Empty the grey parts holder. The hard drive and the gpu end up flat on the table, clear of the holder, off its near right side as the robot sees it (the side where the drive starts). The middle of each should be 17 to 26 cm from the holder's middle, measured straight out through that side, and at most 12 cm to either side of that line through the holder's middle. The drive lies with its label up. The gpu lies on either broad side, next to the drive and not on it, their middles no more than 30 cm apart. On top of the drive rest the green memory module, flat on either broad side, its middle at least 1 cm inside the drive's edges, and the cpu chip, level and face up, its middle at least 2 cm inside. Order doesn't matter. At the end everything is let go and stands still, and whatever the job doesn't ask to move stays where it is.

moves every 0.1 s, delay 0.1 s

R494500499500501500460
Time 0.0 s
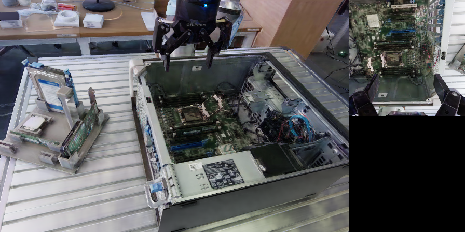C546 R514572354503600504597496522088

R488501497500502500460
R472502493500505500460
R457502490499508501490
R438503485499512501463
R423504482498515502479
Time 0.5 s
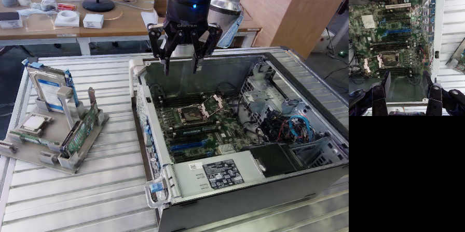C546 R509572353503600504598496519051

R412505479498517502487
R405505478498518502487
R401506478498518502500
R399506478498518502500
R401514478498518502500
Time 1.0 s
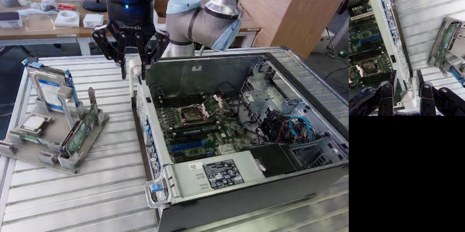C546 R483574347502600502600498502034

R403522479498518502500
R418540482499515502500
R433556486499512501500
R455563490499508501500
R472566494500505501500
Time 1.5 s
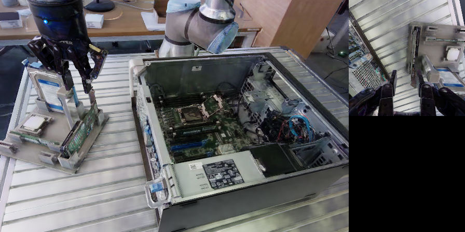C546 R457582341500600500599500485034

R485559497500503500500
R493550499
R497537500
R498526500
R499517500
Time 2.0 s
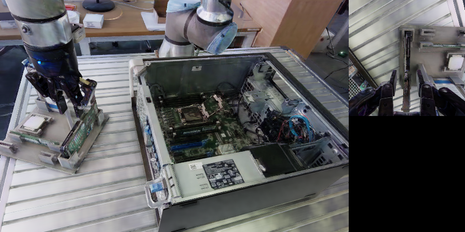C546 R452599340500600500598500482034

R500510500
R500505500
R500503500
hold
hold
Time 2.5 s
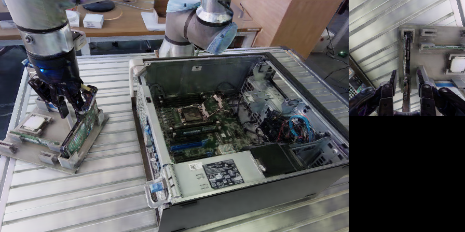C546 R452602340500600500598500482034

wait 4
R500505500
R500511501
R500522501
R500531501
R500533501
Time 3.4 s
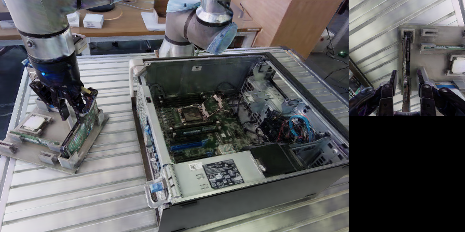C546 R452605341500600500598500482034

R500532501
R500526501
R500520500
R500513500
R500507500
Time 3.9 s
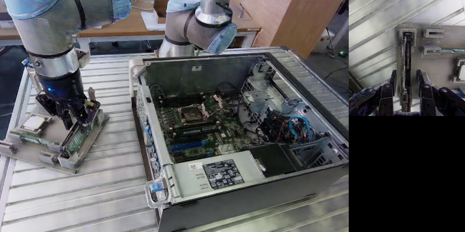C546 R452613341500600500598500481034

R500504500
hold
hold
hold
hold
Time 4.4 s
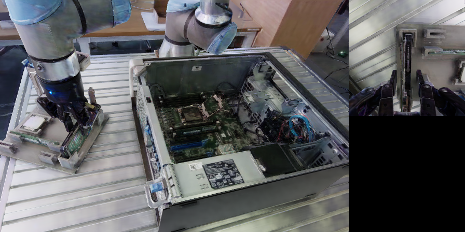C546 R452615341500600500598500482034

hold
R500499500500500500466
R500499500500500500466
R500500500500500500466
hold
R500500500500500500482
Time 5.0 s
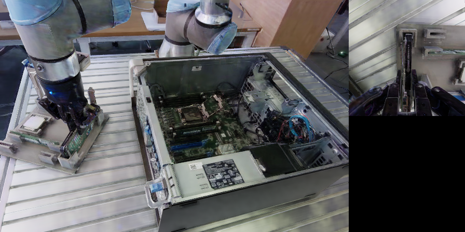C546 R452615341500600500598500482017

R500499500500500500485
R500493500500500500485
R500487500500500500485
R500476500
R499467499
R500456503
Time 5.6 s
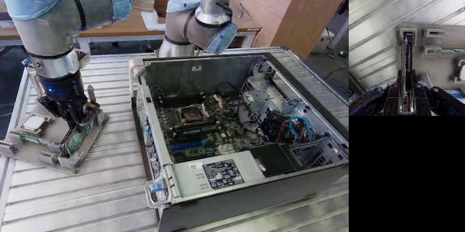C546 R452612341501600500598500482016

R501447507
R507455529499500497490
R512465551498500495490
R517480570498501493490
R521492584498501491490
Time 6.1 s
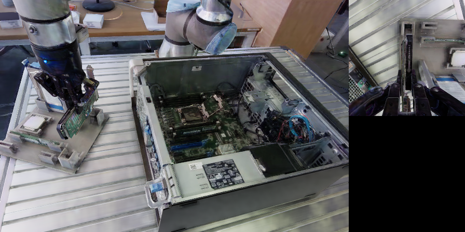C546 R453599347502600500598498482016

R523501590498501490490
R523506592497501488490
R520512588496501483490
R516517584495501479490
R509522572493502472490
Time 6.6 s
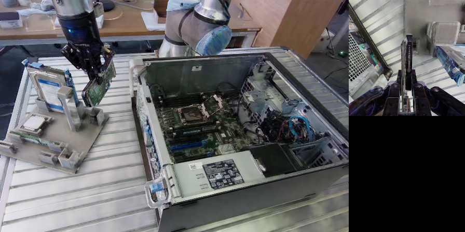C546 R459599373514599497597486481016

R503527561492502466490
R497530549491503462490
R492532540490503459490
R489531532490504460490
R487531528491503461490
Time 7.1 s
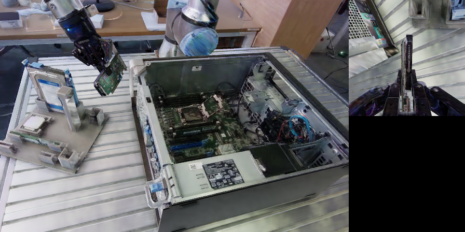C546 R460608391547588490586452481016

R487533521492503468490
R488534516494502473490
R490533510495502481490
R493530506497501487490
R496524503498501493490
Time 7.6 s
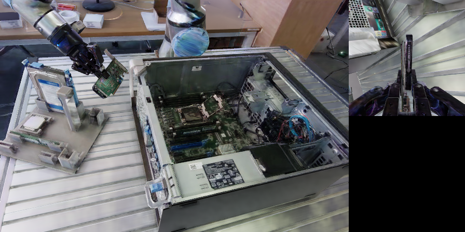C546 R457617398572567482565426484016

R497519502499500496490
R498513501
R498508500
R499504500
R499502500
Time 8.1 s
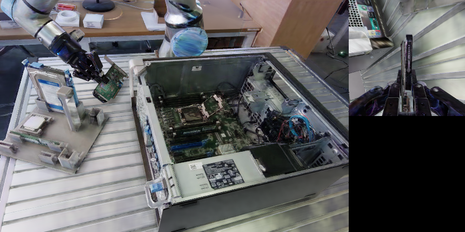C546 R456622398575563481561423485016

hold
hold
hold
R499501500500500500531
R500501500500500500531
R500501500500500500531
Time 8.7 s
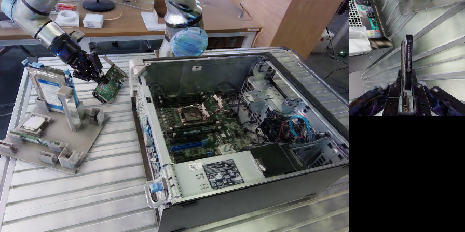C546 R456623398575563481561423485016

R500500500500500500531
R495500502500500500519
R489499503
R481491505
R474483506
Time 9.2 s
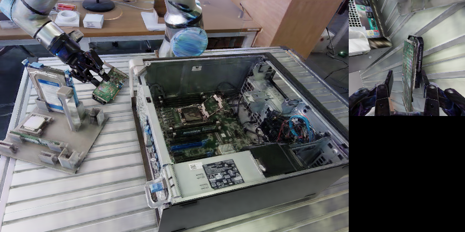C546 R455623398575563481562423485047

R473468505498495503500
R473454504496490506500
R477451500493480511500
R482451497490472516500
R485454494488466519500
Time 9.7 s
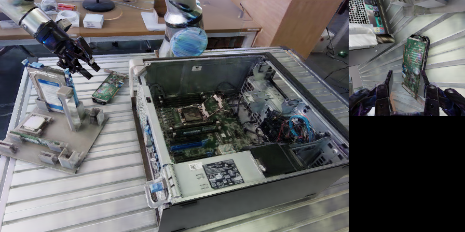C546 R447614400573566485566425492047

R487457492487462521500
R488459491486460522500
R488460490486459523500
R488460489485458524500
R488460489485458524500
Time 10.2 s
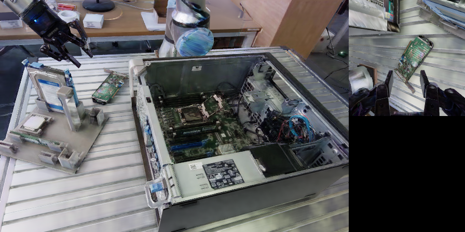C546 R443601398560580501576442529047

R487461486485458524500
R486463483486458523500
R485466476486458523500
R484469471486459523500
R482474463486460522500
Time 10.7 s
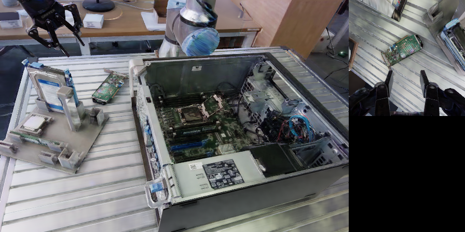C546 R438590393536593509566468568047

R480477456487461522500
R479481452488464521500
R479484450488466519500
R482495455490471516500
R484504460491475514500
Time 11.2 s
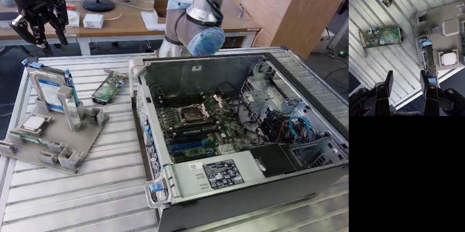C546 R432584380511599505538491592047

R489513471494483510500
R494521481496488506500
R497520489498493503500
R499518494499496502500
R500513497
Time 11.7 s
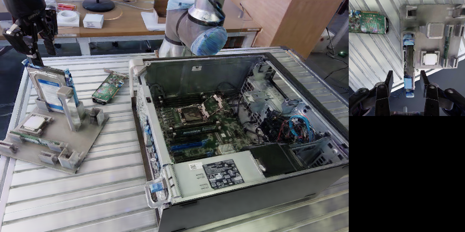C546 R428587372501600500522500598047

R501508499
R501505500
R501502500
R501501500
hold
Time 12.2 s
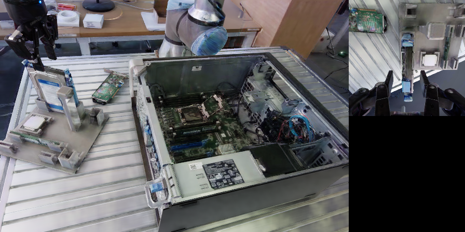C546 R428590372500600500520500598047

hold
R501508500
R501514500
R501521500
R501526500
R500524500
R500521500
R500514500
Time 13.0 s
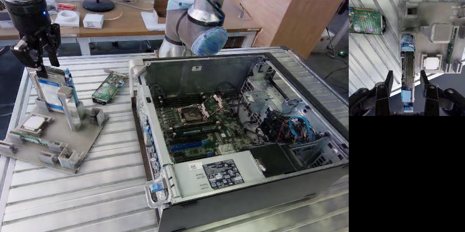C546 R429595372500600500520500598047

R500508500
R500504500
hold
hold
hold
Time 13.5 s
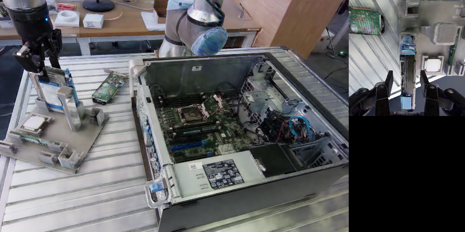C546 R429598372500600500520500598047

hold
R500500500500501499460
R500500500500501499460
R500500500500501499460
hold
R499500500500500500470
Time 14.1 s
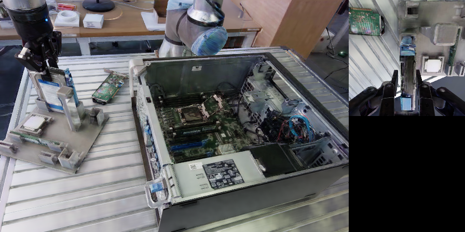C546 R429598372501600500521500598028

R499500500500500500475
R499494500500500501475
R499488500500500501475
R500476500
R500465500
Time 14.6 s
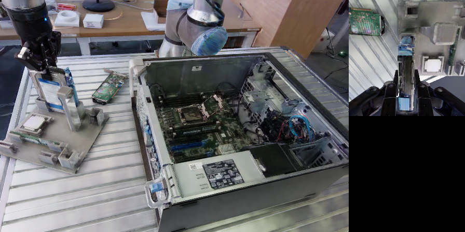C546 R429598372501600500521500598025

R500453500
R500445500
R498449512493497501490
R497455524487496501490
R495475539479493501490
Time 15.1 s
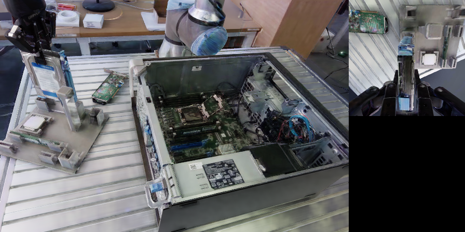C546 R428585372500600499521501598025

R493494551474492502490
R493510558470491502490
R491518562467490503490
R491523563466490504490
R491525564465490504490
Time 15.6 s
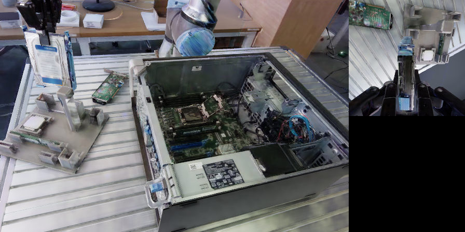C546 R426583388501596472513527595025

R491525564465490504490
R491525565465491504490
R491528561466491504490
R492531557466492503490
R494538546468494503490
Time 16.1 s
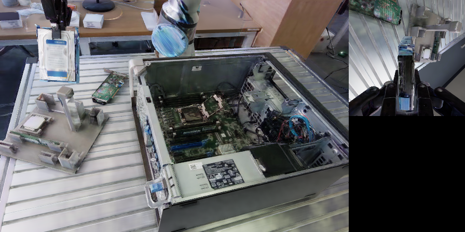C546 R424591407504580441502559580025

R495543536471495502490
R497545523475497501490
R499545513479498501490
R500540506485499500490
R501535502489500500490
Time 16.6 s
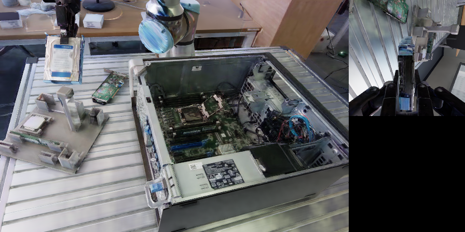C546 R422603417506560420497580560025

R501527500494500500490
R501521500497500500490
R501514499
R501508499
R501505499
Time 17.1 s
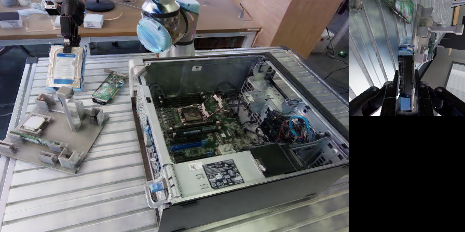C546 R422611418506555417498584555025

R501502499
hold
hold
hold
R501501499499500501537
R500501500500500501537
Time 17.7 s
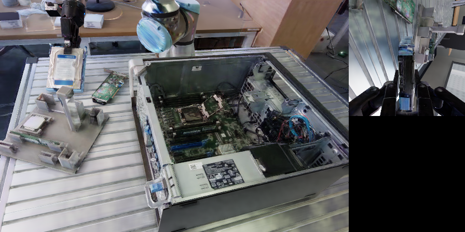C546 R422612418506555416497584555025

R500501500500500500537
R500500500500500500537
R500506503500500500527
R500511505500500500511
R499520509
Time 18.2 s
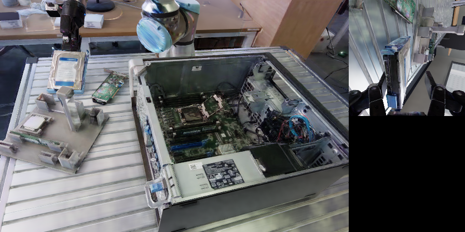C546 R422612418506554416497584554062

R499526511
R499530514
R499532516
R499525520
R499517524
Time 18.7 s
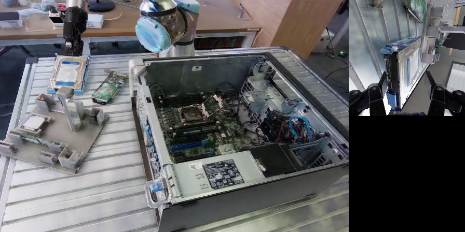C546 R422620421505554416497584554062

R498501525
R497487527
R499469518501503497500
R499454511503507495500
R502457493506516490500
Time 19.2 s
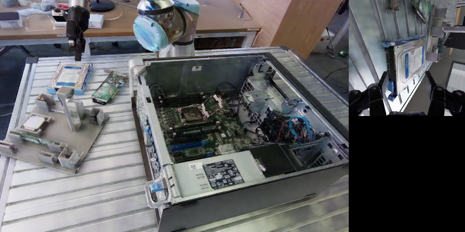C546 R422619428505554416498584554062

R503465478509524485500
R505476466511531481500
R506484458513535479500
R507488454513537477500
R508490452514538477500
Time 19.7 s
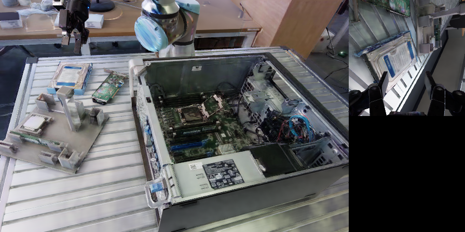C546 R423610422494562422525577559062

R508490451514539477500
R508491450514539477500
R507491449514539477500
R505492447514540476500
R502493443514540476500
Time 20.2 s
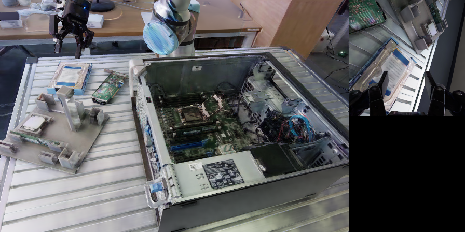C546 R425608408484575436563558552062

R500494439514541476500
R496495435514541477500
R492496431514540477500
R488497427514540478500
R486498424514539479500
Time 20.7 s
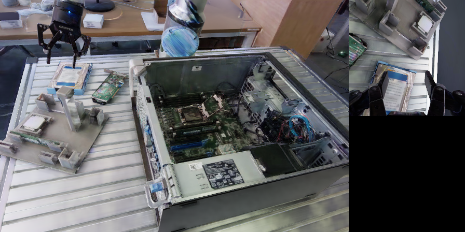C546 R425607392483587454589533530062

R484500424514537480500
R484500425513535480500
R485506429512532482500
R486510433511530483500
R489521445509523487500
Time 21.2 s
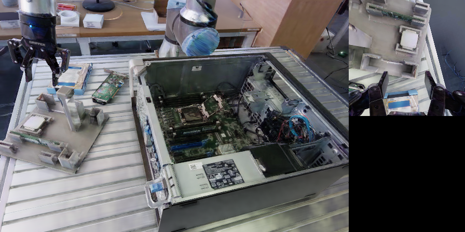C546 R420607370490595471599510497062

R491531455507518490500
R494533468505511494500
R496533479503507496500
R497526486501503498500
R498520492
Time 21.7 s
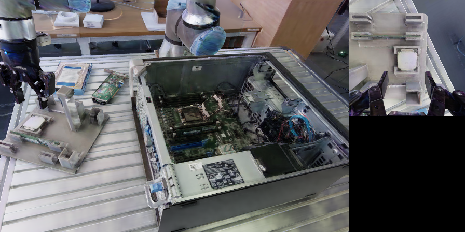C546 R417615358495598479598500480062

R498513495
R499507497
R499504498
hold
hold
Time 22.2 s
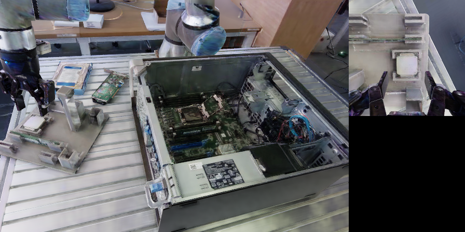C546 R417619356496598479598500479062

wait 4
R500504499
R499508498
R499517496
R499525495
R499527495
R500527495
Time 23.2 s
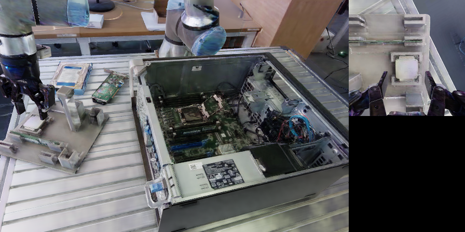C546 R416623355496598479598500479062

R500522496
R500517497
R500511499
R500507500
R501504500
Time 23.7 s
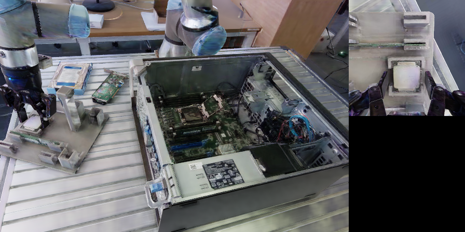C546 R416629354496598479598500479062

R501502501
hold
hold
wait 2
R500500500500501500460
R500500500500501500460
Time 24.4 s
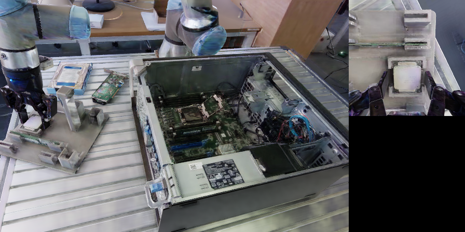C546 R416630354496598479598500479062

R499500500500500500460
hold
R499500500500500500460
R500500499500500500460
R500494500500500500460
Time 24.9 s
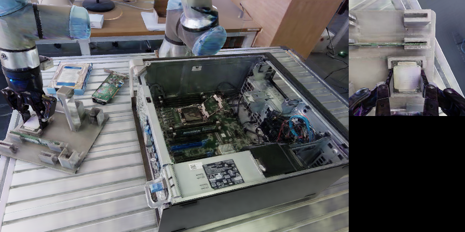C546 R416630354496598479598500479044

R500488500500500500460
R500475502
R501462505
R505457524
R509455542500498501490
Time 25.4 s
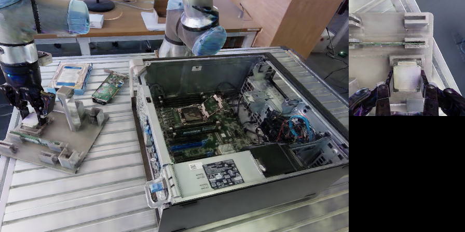C546 R417625355496598480598500479044

R513466565500496500490
R516478582500494500490
R515489593500490500490
R513496598500487500490
R509501595500484500490
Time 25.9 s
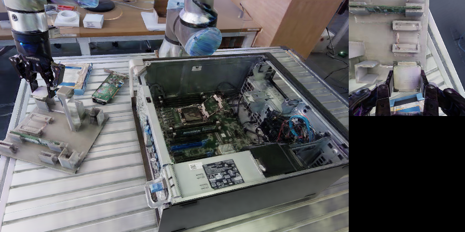C546 R420616374497598480599500483044

R505503591500481500490
R502511577500482500490
R501518565500484500490
R501523545500488500490
R501527528500492500490
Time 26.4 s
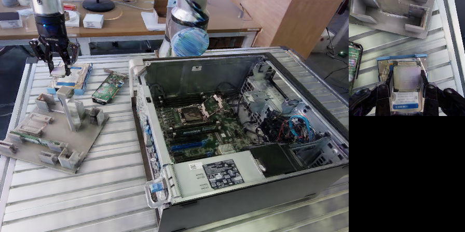C546 R421618399500598480600500501044

R501524515500496500490
R501520507
R501514503
R501508502
R500505501
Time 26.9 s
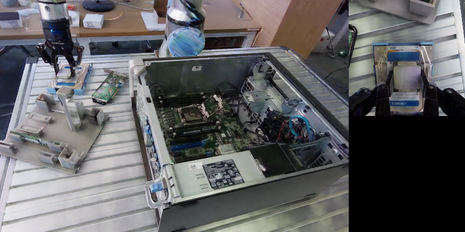C546 R421624405501598480600500506044

R500502501
hold
hold
hold
R501500500500500500514
R501500500500500500510
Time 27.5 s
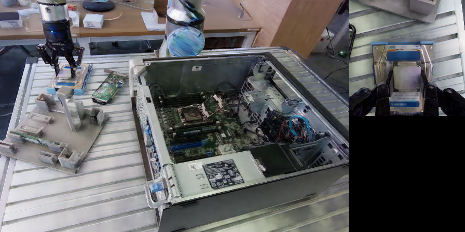C546 R421625405501598480600500506044

R500500500500500500510
R500500499500500500510
R500493499500500500506
R500487499
R500473495500496501500
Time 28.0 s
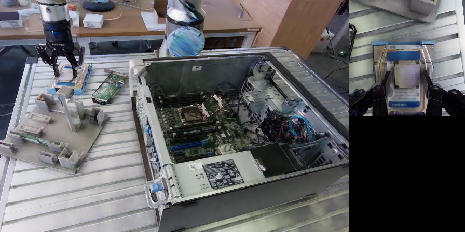C546 R421625405501598480600500506054

R500462491501493501500
R500466477502482502500
R501473465503473503500
R502482454504464504500
R502488447505459505500
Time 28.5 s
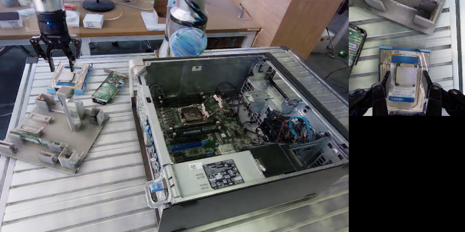C546 R421616400502598481598501518054

R502493443506456505500
R502495441506455505500
R502496439506455505500
R502497438506455505500
R501497436506456505500
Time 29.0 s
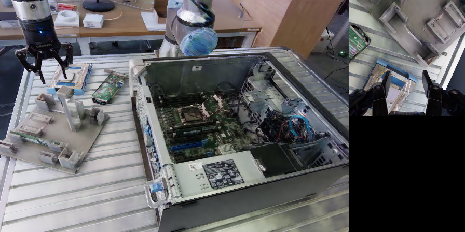C546 R422614384504599488581504559054

R500498434506456505500
R499498432506457505500
R499498431506457505500
R500499429505461504500
R502500427504465504500
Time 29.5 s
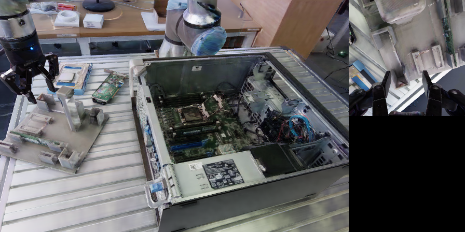C546 R421613364503600496546502589054

R506503430503474503500
R509506434502482502500
R509511448502489501500
R508516462501494501500
R505517476
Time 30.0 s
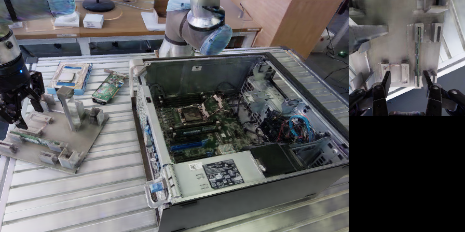C546 R423614344500600499522500598054

R503516486
R501511492
R500507496
R500504498
R500502499
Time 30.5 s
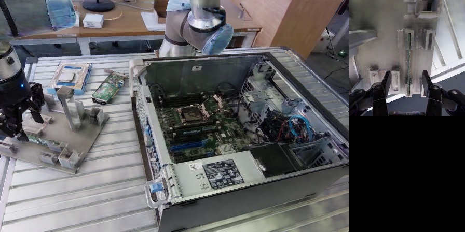C546 R424618340500600500520500598054

hold
hold
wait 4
R500505500500500500463
R500512499500500499463
R499518499500500500463
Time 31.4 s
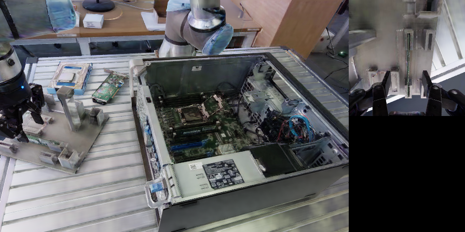C546 R424619340500600500520500598054

R500523500
R500521500500500500479
R500518500500500500495
R501513500
R501508501
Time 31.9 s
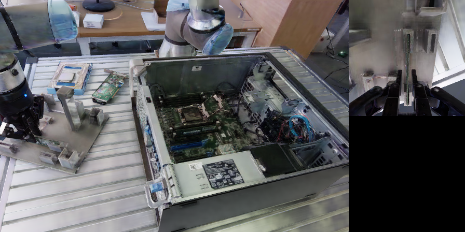C546 R423624339500600500520500598017

R501505501
R501503501
hold
hold
hold
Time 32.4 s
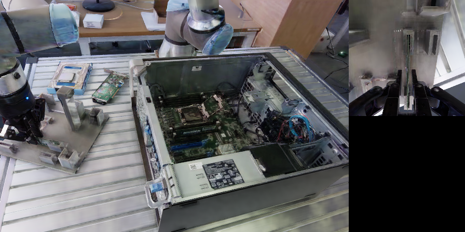C546 R424626339500600500520500598017

R500500500500500500483
R500500500500500500483
R500500500500500500483
hold
hold
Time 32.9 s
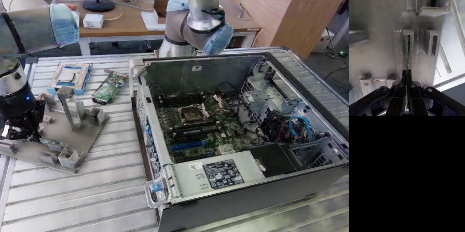C546 R424626339500600500520500598002

hold
R500493500
R500487500
R500476500
R499465499
R498453501
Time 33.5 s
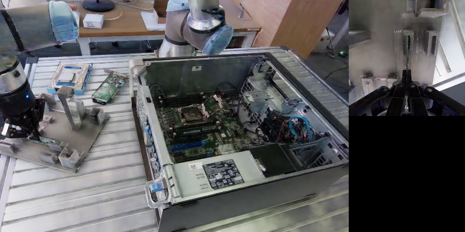C546 R424624340500600500520500598002

R497444504
R489451526498500500499
R482461548496499500499
R482475569491497500499
R485487584487496500499
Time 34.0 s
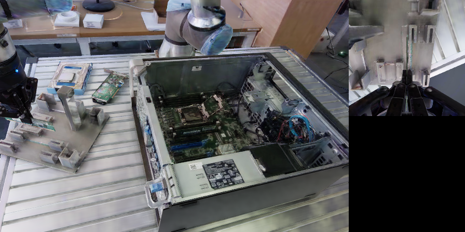C546 R422611345500600499520501598002

R495494588481494501499
R504498589476492502499
R510501587473491502499
R513503586471491503499
R512505585470491503499
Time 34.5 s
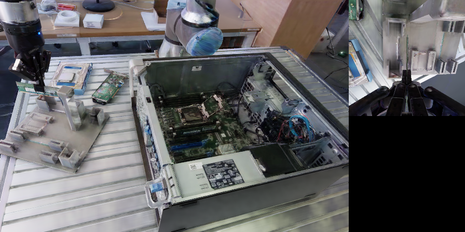C546 R421609371501598479513520597002

R509507585470491503499
R504509585470491503499
R500510586470491503499
R497511584471491503499
R495511581472492503499
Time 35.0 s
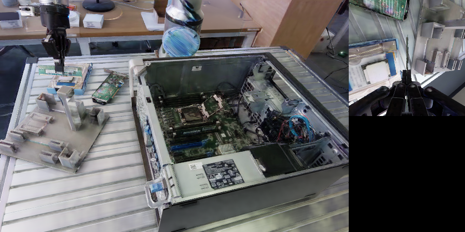C546 R423612397503587451503549587002

R494514571476493503499
R495518561479495502499
R496521543485496502499
R496523528490498502499
R497521516494499501499
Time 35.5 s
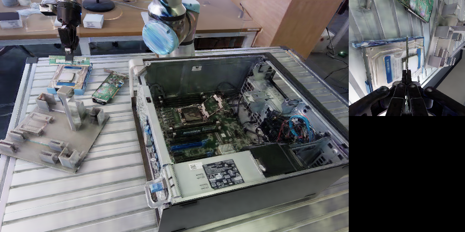C546 R422617417505573432496568573002

R498518508497500501499
R499512504
R500507502
R500504501
hold
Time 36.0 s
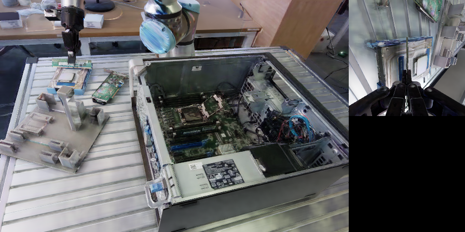C546 R422622420505571429495571571002

hold
hold
hold
hold
R499500500500500500514
R499500500500500500512
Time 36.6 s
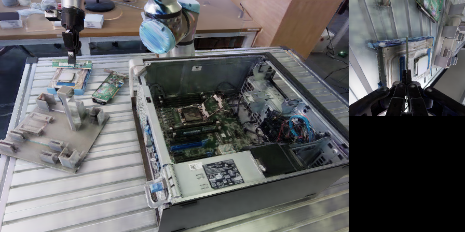C546 R422622420505571429495571570002

R500500500500500500512
R500500500500500500512
R499496503
R499493506
R499489511
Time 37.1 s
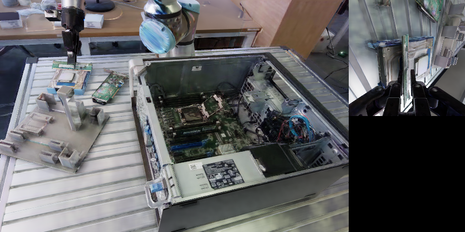C546 R422622420505571429495571570014

R499485514
R499484516
R499484516
R499486514
R499489511
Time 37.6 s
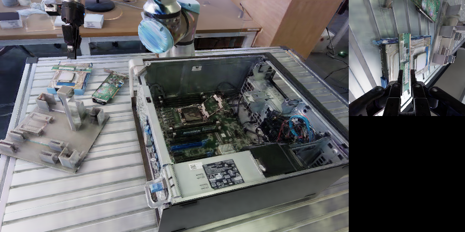C546 R421618424505570429495571570014

R499492508
R500495505
R500497503
R500498502
hold
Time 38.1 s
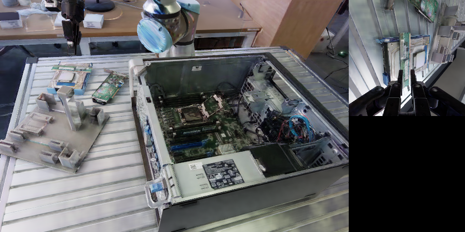C546 R421616426505570429495571570014

hold
hold
R497496503500499500540
R494491505500499500540
R487480511500500500540
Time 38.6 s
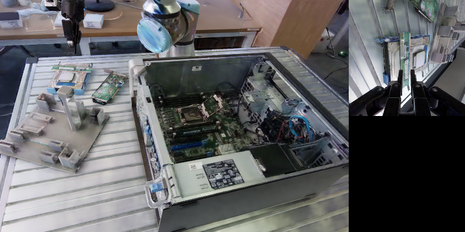C546 R421615427505571429495571570014

R481471517500500500540
R476464521500500500540
R474461523500500500540
R477464521500500500534
R480469518500500500534
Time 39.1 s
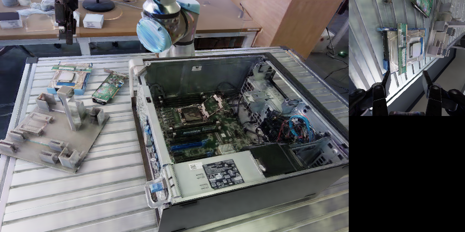C546 R415607432505571429495571570061

R485477513500500500519
R489483509
R493490506
R496494503
R498497502
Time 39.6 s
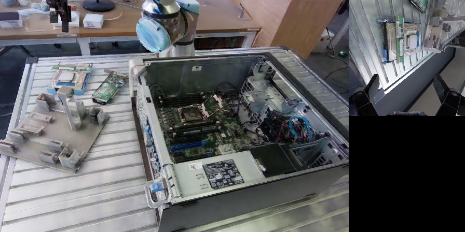C546 R411600436505571429495571570088

hold
hold
hold
hold
hold
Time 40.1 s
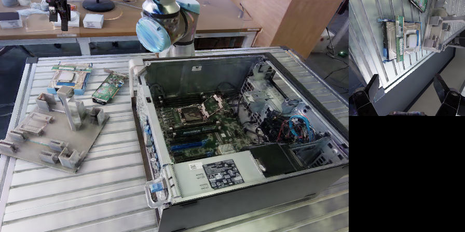C546 R411599436505571429495571570088

hold
hold
hold
hold
hold
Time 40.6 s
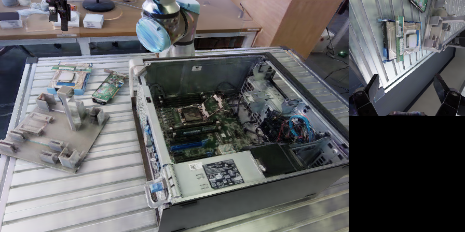C546 R411599436505571429495571570088

hold
hold
hold
hold
hold
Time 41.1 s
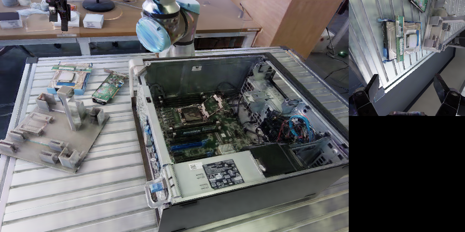C546 R411600436505571429495571570088

done
